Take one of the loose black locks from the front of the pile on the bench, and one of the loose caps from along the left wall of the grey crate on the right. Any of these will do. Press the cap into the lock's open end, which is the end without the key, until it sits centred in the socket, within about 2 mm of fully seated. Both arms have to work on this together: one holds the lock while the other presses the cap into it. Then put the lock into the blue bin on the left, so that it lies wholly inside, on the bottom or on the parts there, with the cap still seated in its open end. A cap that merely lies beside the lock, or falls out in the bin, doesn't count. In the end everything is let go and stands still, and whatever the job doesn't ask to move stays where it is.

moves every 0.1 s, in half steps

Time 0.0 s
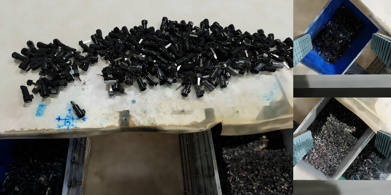C566 R625594254499595533573478564086 L379595235496596528575485565085

R481506513500508502460 L518502507500502498460
R458512527500516504460 L539502517502504494460
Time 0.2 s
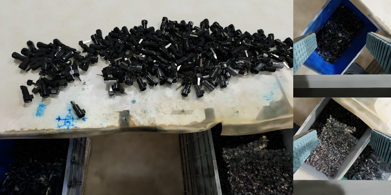C566 R622595256500594533577479560066 L381596236497596528575484564065

R431522542500526506462 L562506526503506490467
R412530554499534508482 L580508533503508486487
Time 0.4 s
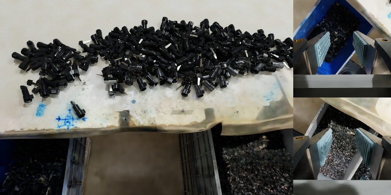C566 R615598261501594533585481550034 L388597239501596529576480562037

R400534562498536506500 L590510536503510486505
R396534563498538506505 L594510538503510486500
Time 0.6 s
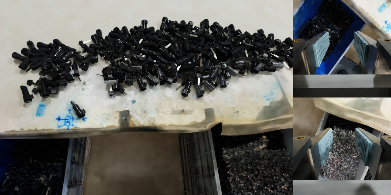C566 R607600266503595532590484539035 L395598242506595529577477560039

R394536563497538508500 L596510540503512486500
R396536563497538508500 L596510538503512486500
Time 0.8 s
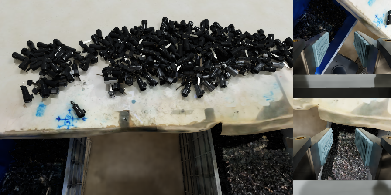C566 R593605275505595531597488520035 L408600248513594530578472555040

R394536563497538508500 L596510538503510486500
R392538563497538508500 L596510538503510486500
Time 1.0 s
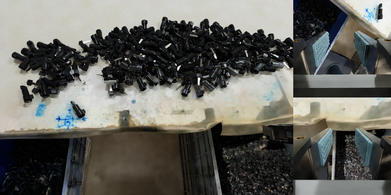C566 R583608282507595530599491505035 L419601252519593530579467552040

R392538563497538508500 L596508538503510484500
R392538563497540508500 L596508538503510484500
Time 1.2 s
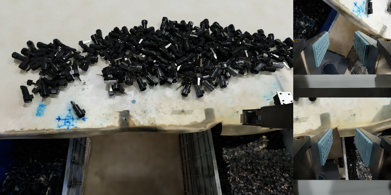C566 R572612290509596528599494489035 L429603256525592531579462548040

R392538561497540508500 L594510538503510486500
R392538561497540508500 L594510538503510486500
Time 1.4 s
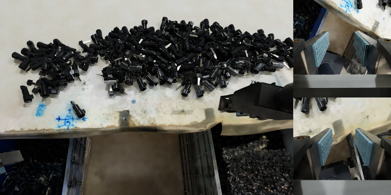C566 R561616297510596526596497472035 L439604261531590531579458544040

R398548566498532506500 L596508538501510486500
R403554568500522504500 L596508538501510486500
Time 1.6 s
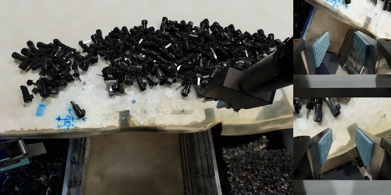C566 R551620305511596525592499462035 L449605265536588530579454541040

R424554561500512504500 L584506534503508488500
R440554552 L570506527503506488500
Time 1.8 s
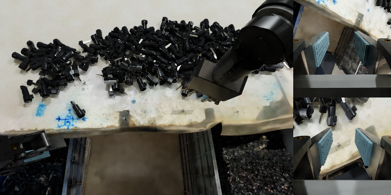C566 R544626312511596524591500459035 L458607269541587529578450538040

R459540537 L551502519501504492500
R470528524 L533500514500502494500
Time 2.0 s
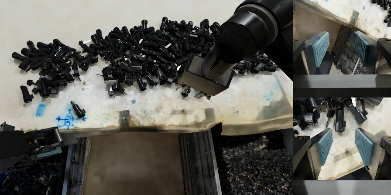C566 R541630316511596524591500459035 L462607270543586529577449537040

R481516511 L518496507
R490506501 L504494500
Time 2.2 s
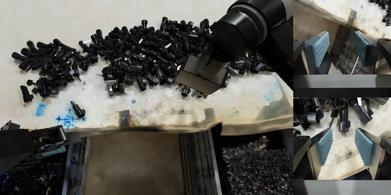C566 R540631317511596524591500459035 L463608271544585529577448537040

R494502498 L502494500
R494502498 L502494502
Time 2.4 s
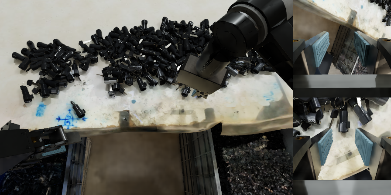C566 R540631317511596524591500459035 L463608271544585529577448537040

R494502500 L502494502
R494502498 L502494500
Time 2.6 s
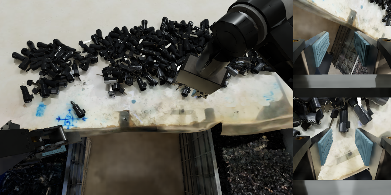C566 R540631317511596524591500459035 L464607271544585529577448537040

R496500498
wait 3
R502508504
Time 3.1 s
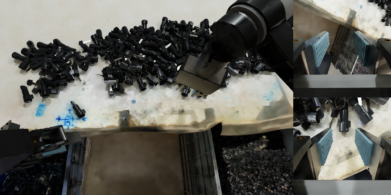C566 R540631317511596524591500459035 L464607271544585529577448537040

R505516508
R509530513
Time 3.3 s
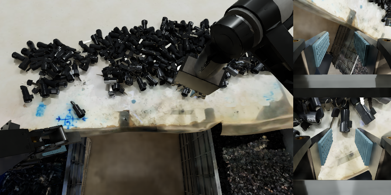C566 R540633318511596524591500459035 L464607271544585529577448537040

R511540515500502498500
R507540509
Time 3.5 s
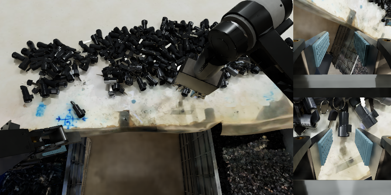C566 R541638319512596524591500458035 L464607271544585529577448537040

R502536502
R500526500
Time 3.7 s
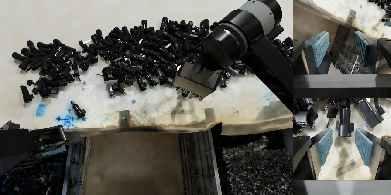C566 R541641319512596524591499458035 L464607271544585529577448537040

R502518500
R502510500
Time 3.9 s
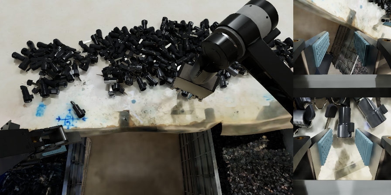C566 R541643319512596524591499458035 L464607271544585529577448537040

hold
hold
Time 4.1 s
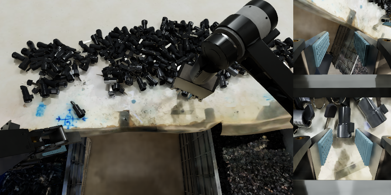C566 R541643319512596524591499458035 L464607271544585529577448537040

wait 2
R502502502
R502502502
R502502500
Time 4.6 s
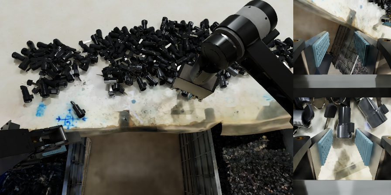C566 R541643320512596524591499458035 L464607271544585529577448537040

R504504502
R504504502
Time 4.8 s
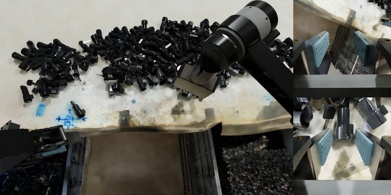C566 R542644320512596524591499458035 L464607271544585529577448537040

hold
R500504500
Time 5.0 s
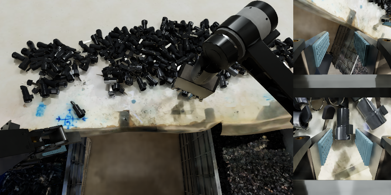C566 R542644320512596524591499458035 L464607271544585529577448537040

R500504500
R500504500
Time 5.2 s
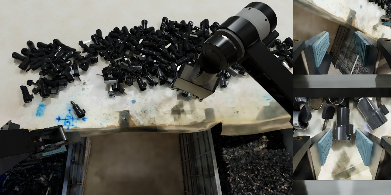C566 R542644320512596524591499458035 L464607271544585529577448537040

R500504500
R500504500
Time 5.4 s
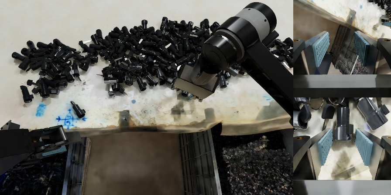C566 R542644320512596524591499458035 L464607271544585529577448537040

R500500500
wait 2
R500498498
R500496498
hold
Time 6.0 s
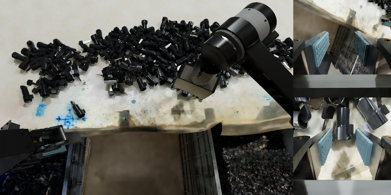C566 R542644320512596524591499458035 L464607271544585529577448537040

R500498500500500500465
R500498500500500500465
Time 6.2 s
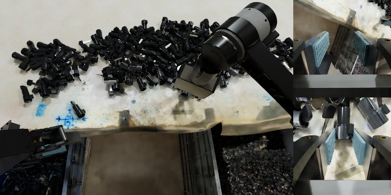C566 R542644320511596524591500458025 L464607271544585529577448537040

R500498500500500500477
R500500500500500500477
R500500500500500500477
hold
R498496494 L520504505500502498500
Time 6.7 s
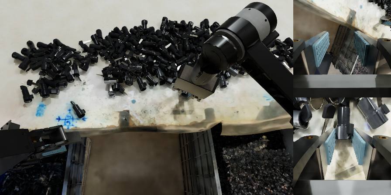C566 R542644320512596524591500458025 L465607271545585529577447537040

R495494488 L540506509500504496500
R489484479 L567512510501506492500
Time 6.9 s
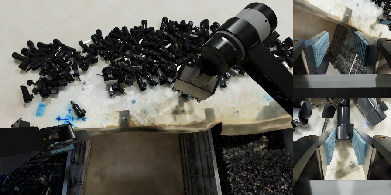C566 R541644319512596524591499458025 L468607272546584529576446535040

R486474471 L589514516501508490500
R491468457502490504490 L601516517503510490500
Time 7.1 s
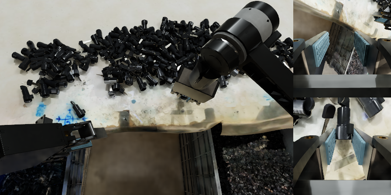C566 R539640314511596524592500460024 L480609274551581527575442532040

R498466446503480510490 L605518517503510490500
R512470441503472516490 L605518517501510490500
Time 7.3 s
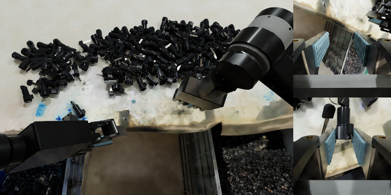C566 R539638309507596526594503465024 L489610276555579526574439530040

R518476439505464522490 L607518517501510488500
R522478439504464524490 L607518517503510488500
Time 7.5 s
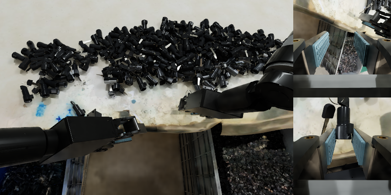C566 R541635300492596527598513483024 L503612278560576524571435526040

R524478437505464522490 L605520517503510490500
R522476439507462522490 L607520517501510490500
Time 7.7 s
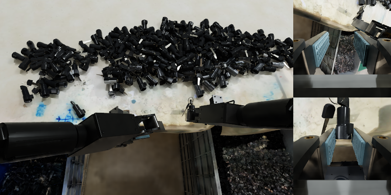C566 R543632293480594527598521499024 L515614281564573523570432523040

R522476439504464524490 L607518517501508488500
R519480447503470520490 L593516514501508490500
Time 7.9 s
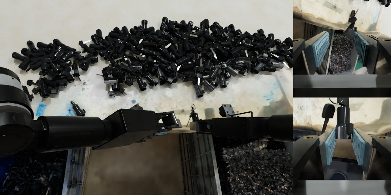C566 R545630287468592525595529513024 L525616283568570521567429521040

R517484455503474516490 L579514511501508492500
R512488467503482512490 L556510508500504494500
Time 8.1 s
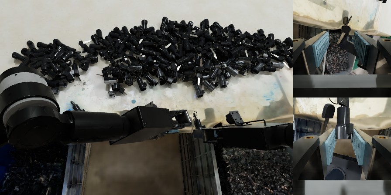C566 R546628282461589522591534522024 L533617284570568520566427519040

R509492479501490510490 L538508502500504496500
R505496490500494504490 L518504501
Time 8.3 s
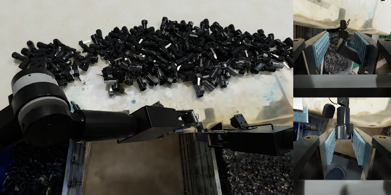C566 R547627280458588522590537526024 L536618285571568519565426518040

L504500500
L500500500
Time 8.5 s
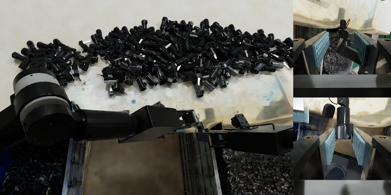C566 R547627280458588521589537526024 L536618285571567519565426518040

hold
hold
L510506503
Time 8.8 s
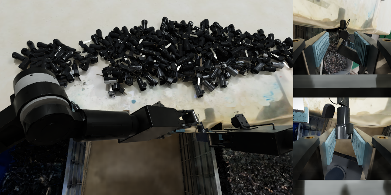C566 R547627280458588521589537526024 L537618285571567519565426518040

L518512505
L528522508
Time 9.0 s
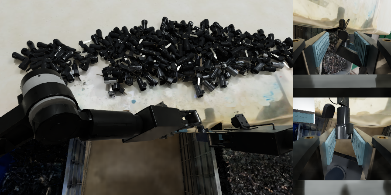C566 R547627280458588521589537526024 L539620285571567519565426518040

L533528510
L534528508
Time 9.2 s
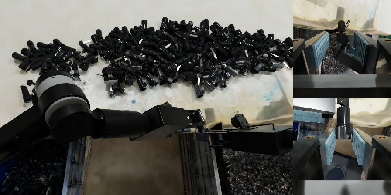C566 R547627280458588521589537526024 L543623287571567519565426518040

L530526506
L522520503
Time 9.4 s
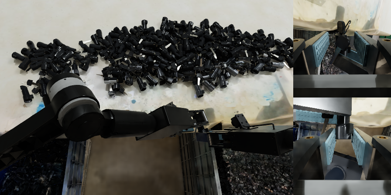C566 R547627280458588521589537526024 L545625287571567519565426518040

L514514503
L506506500
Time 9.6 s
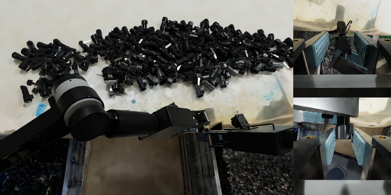C566 R547627280458588521589537526024 L546626288571567519565426518040

hold
hold
hold
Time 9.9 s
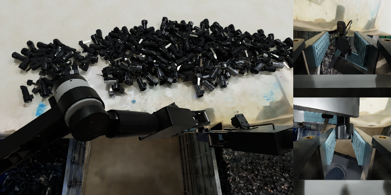C566 R547627280458588521589537526024 L547627288571567519565426518040

L500502500500500500460
L500500502500500500460
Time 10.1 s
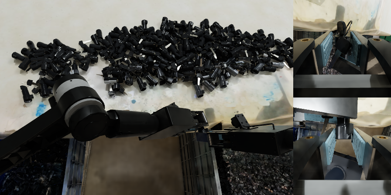C566 R547627280458588521589537526024 L547627288571567519565426518028

L502500500500500500472
L502500500500500500482
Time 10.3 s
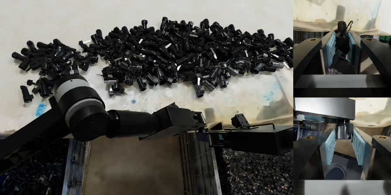C566 R547627280458588521590537525024 L547627288571568519565426518018

L500500500500500500482
L500502500500500500482
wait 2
R500500500500500500514
R500500500500500500511
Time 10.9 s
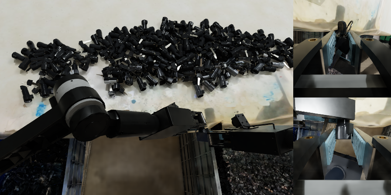C566 R547627280458588521590537525027 L547627288571567519565426518018

R500500500500500500510
hold
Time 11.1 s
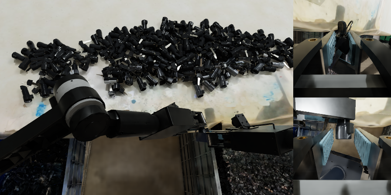C566 R547627280458588521590537525033 L547627288571567519565426518018

hold
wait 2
R505498490
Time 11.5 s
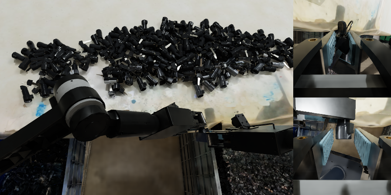C566 R547627280458588521589537526033 L547627288571567519565426518018

R507496480
R512492467
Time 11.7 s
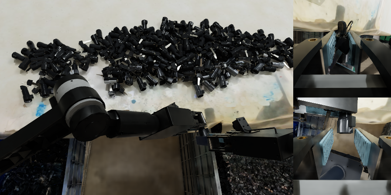C566 R548627277458588521589537526033 L547627288571567519565426518018

R517490455
R531492458
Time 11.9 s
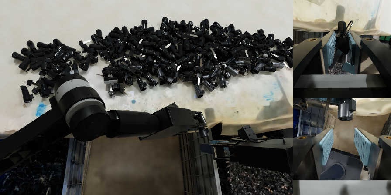C566 R550626272458588521589537526033 L547627288571567519565426518018

R541496463
R564532466492504495500 L502504494490498493490
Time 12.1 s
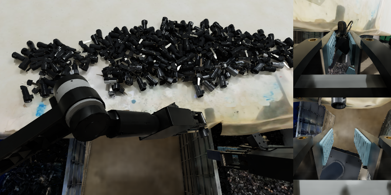C566 R555627268458589520590536525033 L547627287572567518564426519018

R582566469487506489500 L505508486481494489490
R586586473481508483500 L507516478469490482490
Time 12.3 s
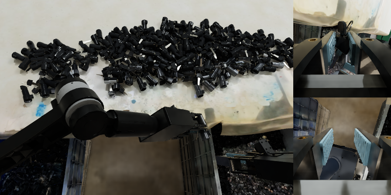C566 R564635265463592516592533521033 L548628285575565514560425527018

R586596477479506483500 L510522473459488477490
R586600477479506483500 L510524471454486475490
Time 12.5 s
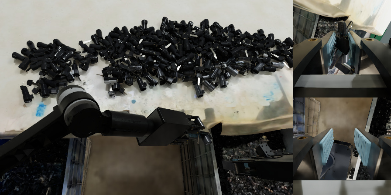C566 R571643262468594511594529519033 L549630283579561509554425538018

R588600478479508483500 L512526469452486473490
R586600477479506483500 L510526469452486471490
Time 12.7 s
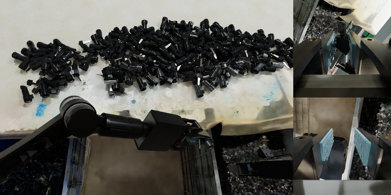C566 R583656260477597503596523513033 L551633278586551502541430558018

R586602477479506483500 L510526469452486471490
R572608475481506481500 L510526471452486473490
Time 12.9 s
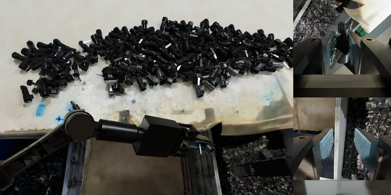C566 R592667258484599496598517509033 L552636275591541498530438573018

R562614474485506481500 L510526469452486473490
R538622472497502484500 L510526469450486471490
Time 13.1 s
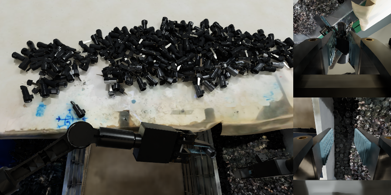C566 R598680255490599493599510507033 L553638271595531496520450584018

R520628473509502487500 L510526469450486471490
R508614474509500489500 L512526469450484473490
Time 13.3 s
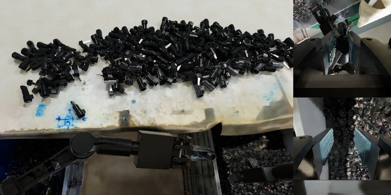C566 R600693253495600497600505506033 L555641268598520497510465593018

R502596474507500490500 L512526469450486473490
R497568482506500494500 L508522472458488475490
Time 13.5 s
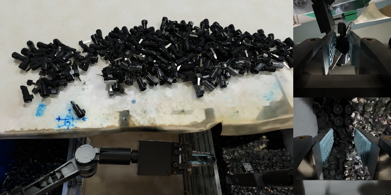C566 R600702251498600499600502506033 L556643265600509499502481598018

R499546488504500494500 L508518476463488480490
R500524494 L505514484473492486490
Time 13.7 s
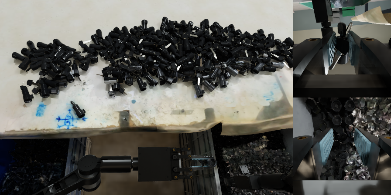C566 R600706250500600501600500506033 L556645263600503503497493600018

R498506498 L505510488481496491490
L502504494490498495490
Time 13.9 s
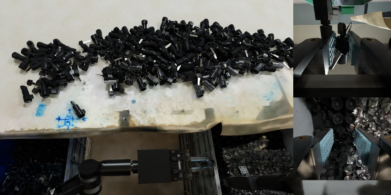C566 R600707250501600501600499506033 L556646262600500504496499600018

hold
hold
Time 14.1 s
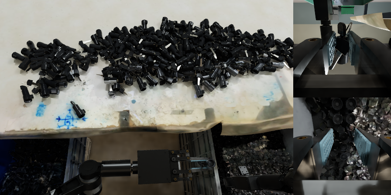C566 R600707250501600501600499506033 L556646262600500504496500600018

hold
R500506494500498502496
R503514488
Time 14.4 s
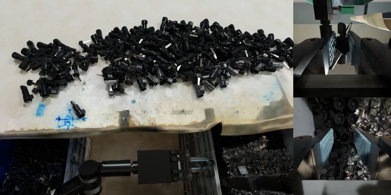C566 R599708249500600501600500507031 L556646262600500504496500600018

R505518490
R500516494
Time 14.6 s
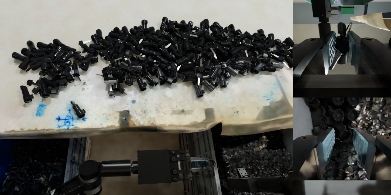C566 R600709248499600501600501507028 L556646262600500504496500600018

R500512498
R500510500
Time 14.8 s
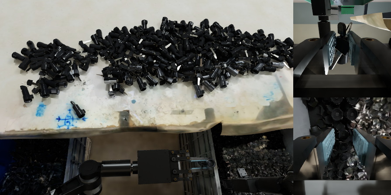C566 R600711248500600501600500507028 L556646262600500504496500600018

R500508500
R500506500
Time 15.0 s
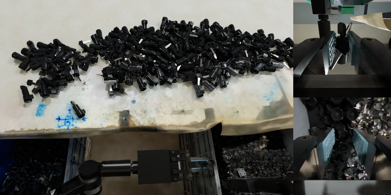C566 R600711248500600501600500507028 L556646262600500504496500600018

hold
hold
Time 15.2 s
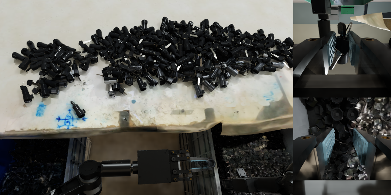C566 R600712248500600501600500507028 L556646262600500504496500600018

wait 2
R502500500498500500482
R502500500498500500482
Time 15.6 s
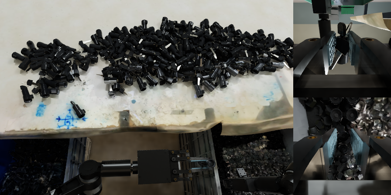C566 R600712248500600500600500507018 L556646262600500504496500600018

R500500500500500500490
hold
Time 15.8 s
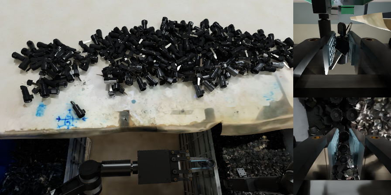C566 R600712248500600500600500507016 L556646262600500504496500600018

R500500500500500500495
R500500500500500500495
R500474502500500500505
R500448504
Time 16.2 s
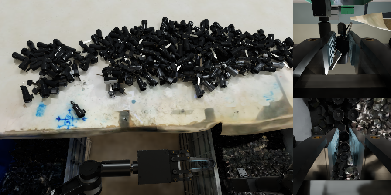C566 R600710248499600500600501507016 L556646262600500504496500600018

R493424510498516502500
R489406513494532504500
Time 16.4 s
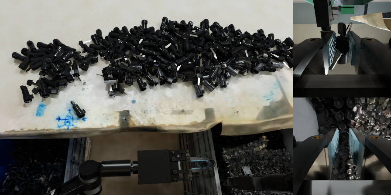C566 R599699249498600498600501498016 L556646262600500504496500600018

R483388519492542505500
R478376523492550505500
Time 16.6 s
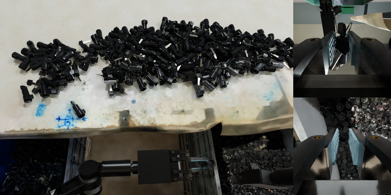C566 R598690250497600496599503485016 L556646262600500504496500600018

R470378524496552504500
R462382524498552502500
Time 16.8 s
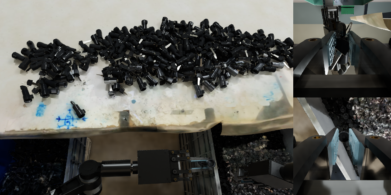C566 R594674253494600494591503459016 L556646262600500504496500600018

R454392523500552498500
R448396525502552494500
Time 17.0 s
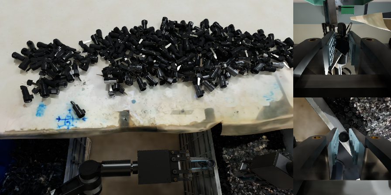C566 R589662255494600496580502440016 L556646262600500504496500600018

R444398524504550494500
R442400524504550494500
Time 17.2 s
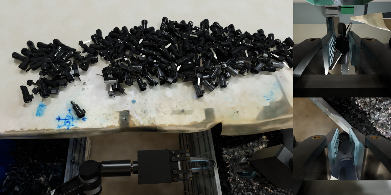C566 R583651258495600498565501424016 L556646262600500504496500600018

R444402524502552494500
R442402524502552494500
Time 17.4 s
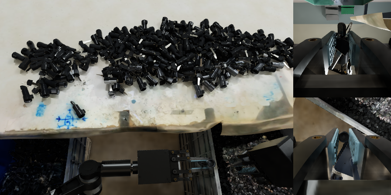C566 R577641260497600499547501412016 L556646262600500504496500600018

R441414520502548494500
R441428516503544492500
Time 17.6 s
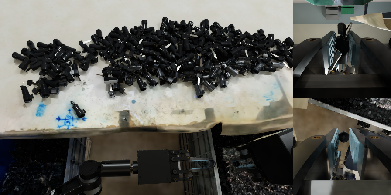C566 R571632262500600500529500404016 L556646262600500504496500600018

R427460507502524496500
R414486500
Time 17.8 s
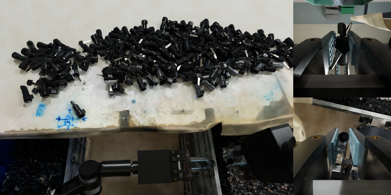C566 R563629263501600501523501403016 L556646262600500504496500600018

R436508496
R460522495
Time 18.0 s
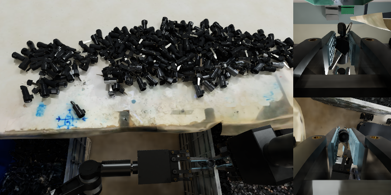C566 R556630262500600501524501403016 L556646262600500504496500600018

R482514499
R496504500
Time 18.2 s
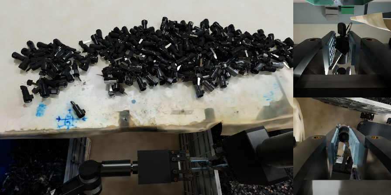C566 R555631262501600501524501403016 L556646262600500504496500600018

hold
hold
R502504502
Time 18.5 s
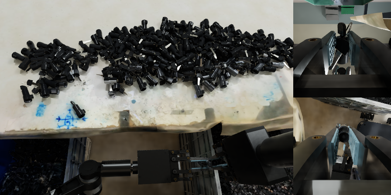C566 R555631262501600501524501403016 L556646262600500504496500600018

R502510502
R502514502
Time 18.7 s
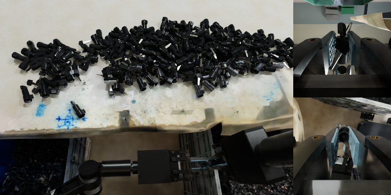C566 R555632263501600501524501403016 L556646262600500504496500600018

R502518502
R502514500
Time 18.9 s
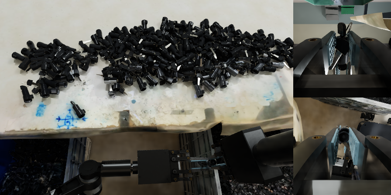C566 R555634263501600501524501403016 L556646262600500504496500600018

R500510500
R500506500
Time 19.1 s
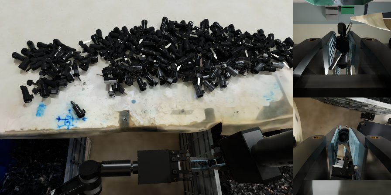C566 R555635263501600501524501403016 L556646262600500504496500600018

hold
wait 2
R500500500500500500514
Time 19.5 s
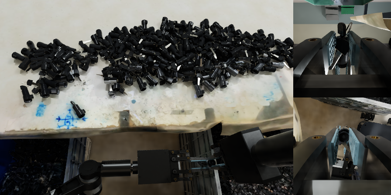C566 R555635263501600501524501403016 L556646262600500504496500600018

R500498500500500500509
R500494500500500500506
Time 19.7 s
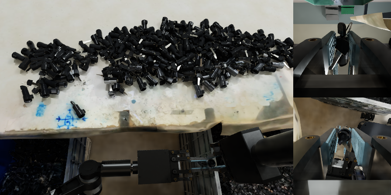C566 R555635263501600501524501403024 L556646262600500504496500600018

R500490500
R500488500
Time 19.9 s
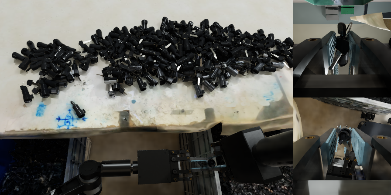C566 R555634263500600501524501403024 L556646262600500504496500600018

R500486500
R500492500
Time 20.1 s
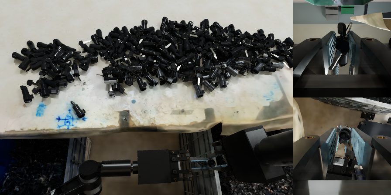C566 R555633263500600501523501403024 L556646262600500504496500600018

hold
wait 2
R500500500500500500485
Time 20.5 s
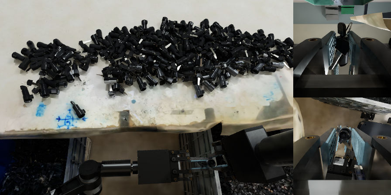C566 R555633263500600501523501403020 L556646262600500504496500600018

R500502500500500500485
R500506500500500500492
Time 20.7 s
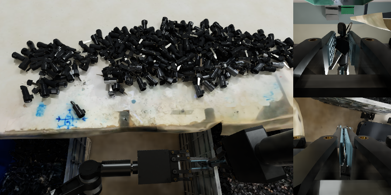C566 R555633263500600501523501403002 L556646262600500504496500600018

R500510500500500500507
R500516500500500500505
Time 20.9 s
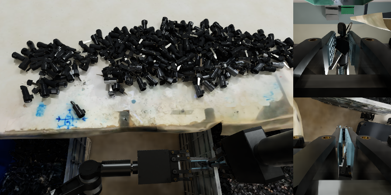C566 R555634263501600501524501403004 L556647262600500505495500600018

R500518500
R500516500
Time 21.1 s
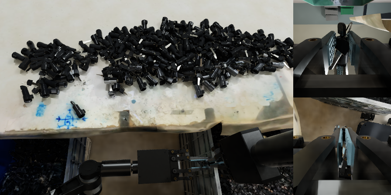C566 R555635263501600501524501403004 L556647263600501505495500600018

R500514500
R500508500
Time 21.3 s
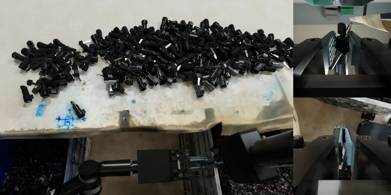C566 R555637263501600501524501403004 L556647263600501505495500600018

hold
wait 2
R500484500
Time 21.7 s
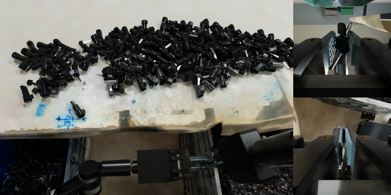C566 R555636263500600501524501403004 L556647263600501505495500600018

R500468500
R500456500 L476504498502500506490
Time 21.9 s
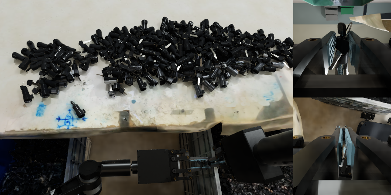C566 R555633263500600501523501403004 L556646262600501504496500600018

R498448500 L452510499501502512490
R498458502 L418518501501502520490
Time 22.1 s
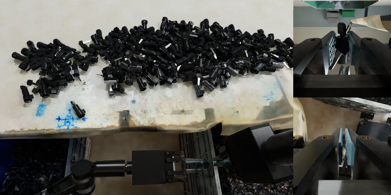C566 R555628263500600501523501403004 L552647261600504503497500600018

R500470502 L394520499502502526490
R500484500 L380524502504502528490
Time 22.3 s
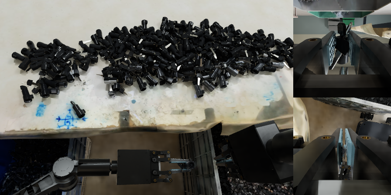C566 R555625263500600501523501403004 L541649261599514503497500600018

R500496500 L374524502504502530490
L372524502502502532490
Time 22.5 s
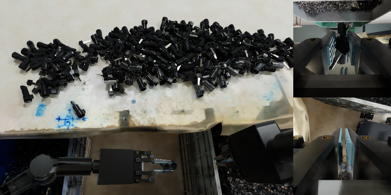C566 R555624263500600501523501403004 L524652260596528501499500600018

L372524502502502532490
L371524504504502530490
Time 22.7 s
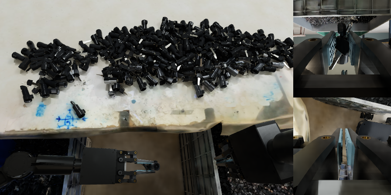C566 R555624263500600501523501403004 L511655260592539500500499600018

L372524502504502530490
L372524502502502530490
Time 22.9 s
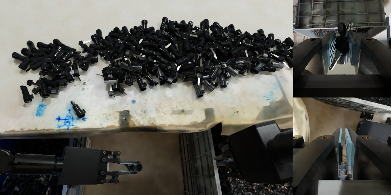C566 R555624263500600501523501403004 L497657260587549500501498600018

L374522502502502530490
L374522500500502532490
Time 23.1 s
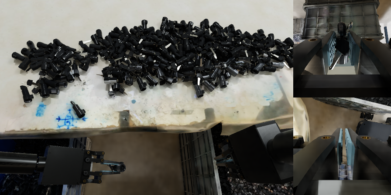C566 R555624263500600501523501403004 L483660260581559499503499600018

L374522500500502532490
L374522500502502530490
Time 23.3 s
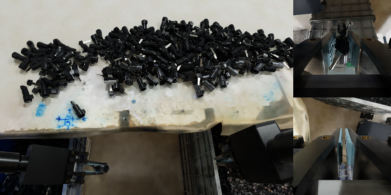C566 R555624263500600501523501403004 L470662259573568498504499600018

L374522498502502530490
L376530498502502530490
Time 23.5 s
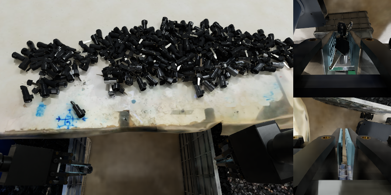C566 R555624263500600501523501403004 L459664259567574497505499600018

L378538496502502530490
L382550492500500532490
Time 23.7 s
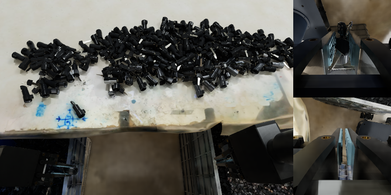C566 R555624263500600501523501403004 L443670258555583497506499600018

L386558491500498530490
L394568489502498528490
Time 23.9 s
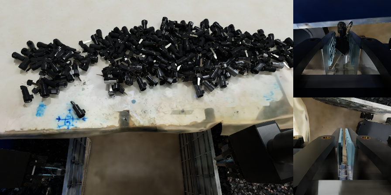C566 R555624263500600501523501403004 L434674257548588498506499600018

L401578488502498528490
L407584486500498528490
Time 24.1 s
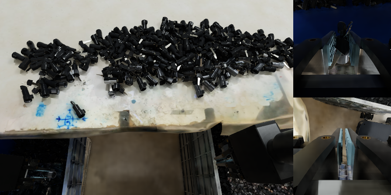C566 R555624263500600501523501403004 L420685255535593498505500600018

L409588484500496528490
L415594480502496530490
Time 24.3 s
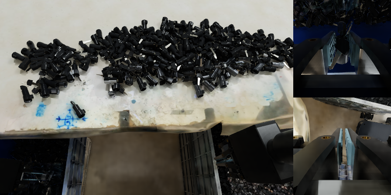C566 R555624263500600501523501403004 L411695253525597499504500600018

L421598479502498530490
L431602476500496524490
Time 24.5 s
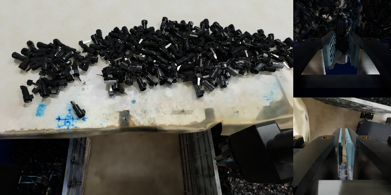C566 R555624263500600501523501403004 L402706251514599500502500600018

L440606474499494520490
L450612473499494518490
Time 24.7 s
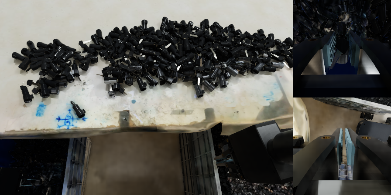C566 R555624263500600501523501403004 L396717248507600500500500600018

L460614469499494518490
L468602472499494516490
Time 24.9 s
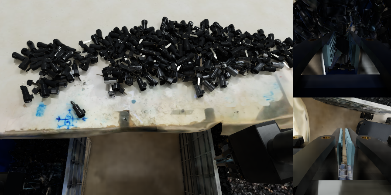C566 R555624263500600501523501403004 L392727246502600500497500600018

L475586476499496514490
L483562483499498510490
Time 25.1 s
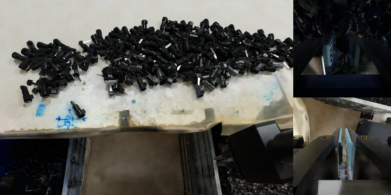C566 R555624263500600501523501403004 L389736243496600500495500600018

L491542489500498506490
L496528494
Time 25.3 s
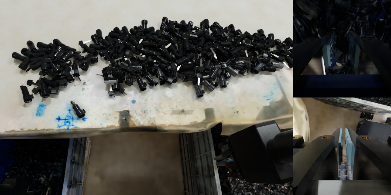C566 R555624263500600501523501403004 L388741242494600499494500600018

L500518498
L500512502
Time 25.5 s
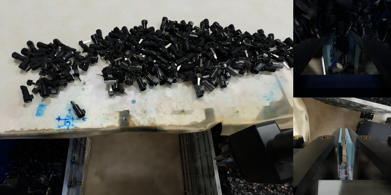C566 R555624263500600501523501403004 L388743242494600499494500600018

L500508502
L500504500
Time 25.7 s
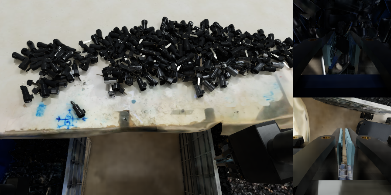C566 R555624263500600501523501403004 L388744242494600499494500600018

hold
hold
hold
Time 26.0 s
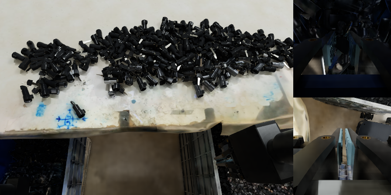C566 R555624263500600501523501403004 L388744242494600499494500600018

R500500500500500500526 L498500500500500500524
R500500500500500500526 L498500500500500500524
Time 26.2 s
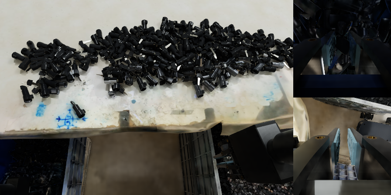C566 R555624263500600501523501403019 L388744242494600499494500600027

R500500500500500500518 L500500500500500500522
L500500500500500500507
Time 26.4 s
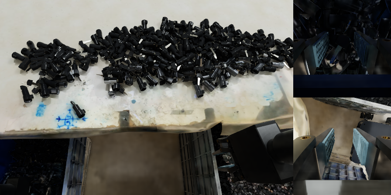C566 R555624263500600501523501403029 L388744242494600499494500600040

hold
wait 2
L500476500
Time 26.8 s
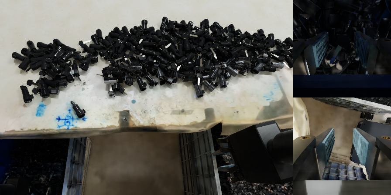C566 R555624263500600501523501403029 L388743242494600500494500600040

L502452500
L498420504
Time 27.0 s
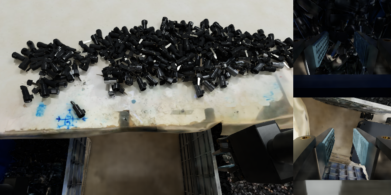C566 R555624263500600501523501403029 L389736242494600500495500600040

L497396508
L497384516
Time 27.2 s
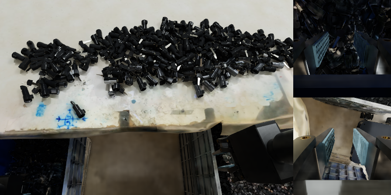C566 R555624263500600501523501403029 L389725243494600500494500600040

L497380522
L496380526
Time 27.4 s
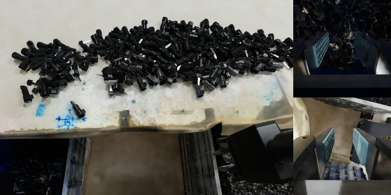C566 R555624263500600501523501403029 L388712246494600500494500600040

L496380530
L498394528
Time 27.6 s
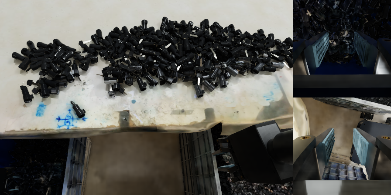C566 R555624263500600501523501403029 L388702248494600500494500600040

L499410522
L499436516
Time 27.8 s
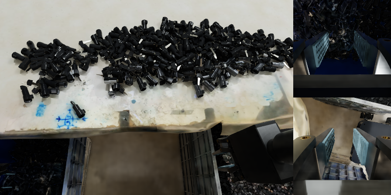C566 R555624263500600501523501403029 L388690251494600500494500600040

L499456512
L500478506
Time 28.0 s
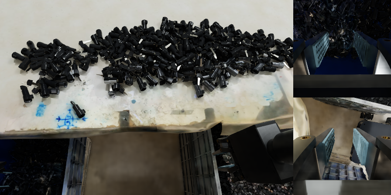C566 R555624263500600501523501403029 L388687251494600500494500600040

L500496502
hold
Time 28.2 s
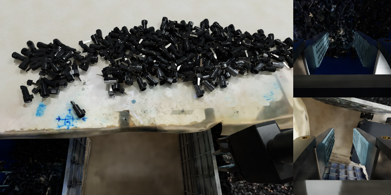C566 R555624263500600501523501403029 L388686252494600500494500600040

hold
hold
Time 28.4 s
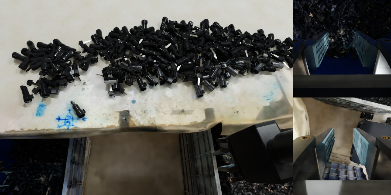C566 R555624263500600501523501403029 L388686252494600500494500600040

hold
hold
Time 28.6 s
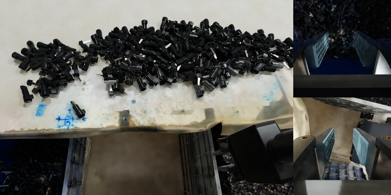C566 R555624263500600501523501403029 L388686252494600500494500600040

hold
hold
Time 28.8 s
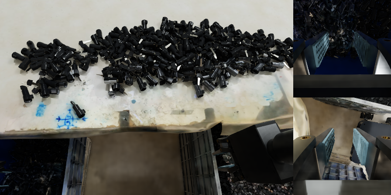C566 R555624263500600501523501403029 L388686252494600500494500600040

hold
hold
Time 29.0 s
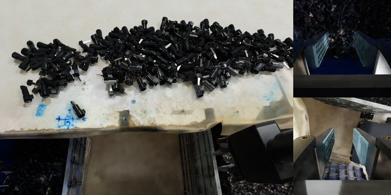C566 R555624263500600501523501403029 L388686252494600500494500600040

hold
hold
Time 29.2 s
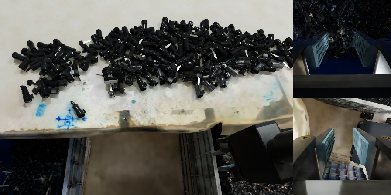C566 R555624263500600501523501403029 L388686252494600500494500600040

done
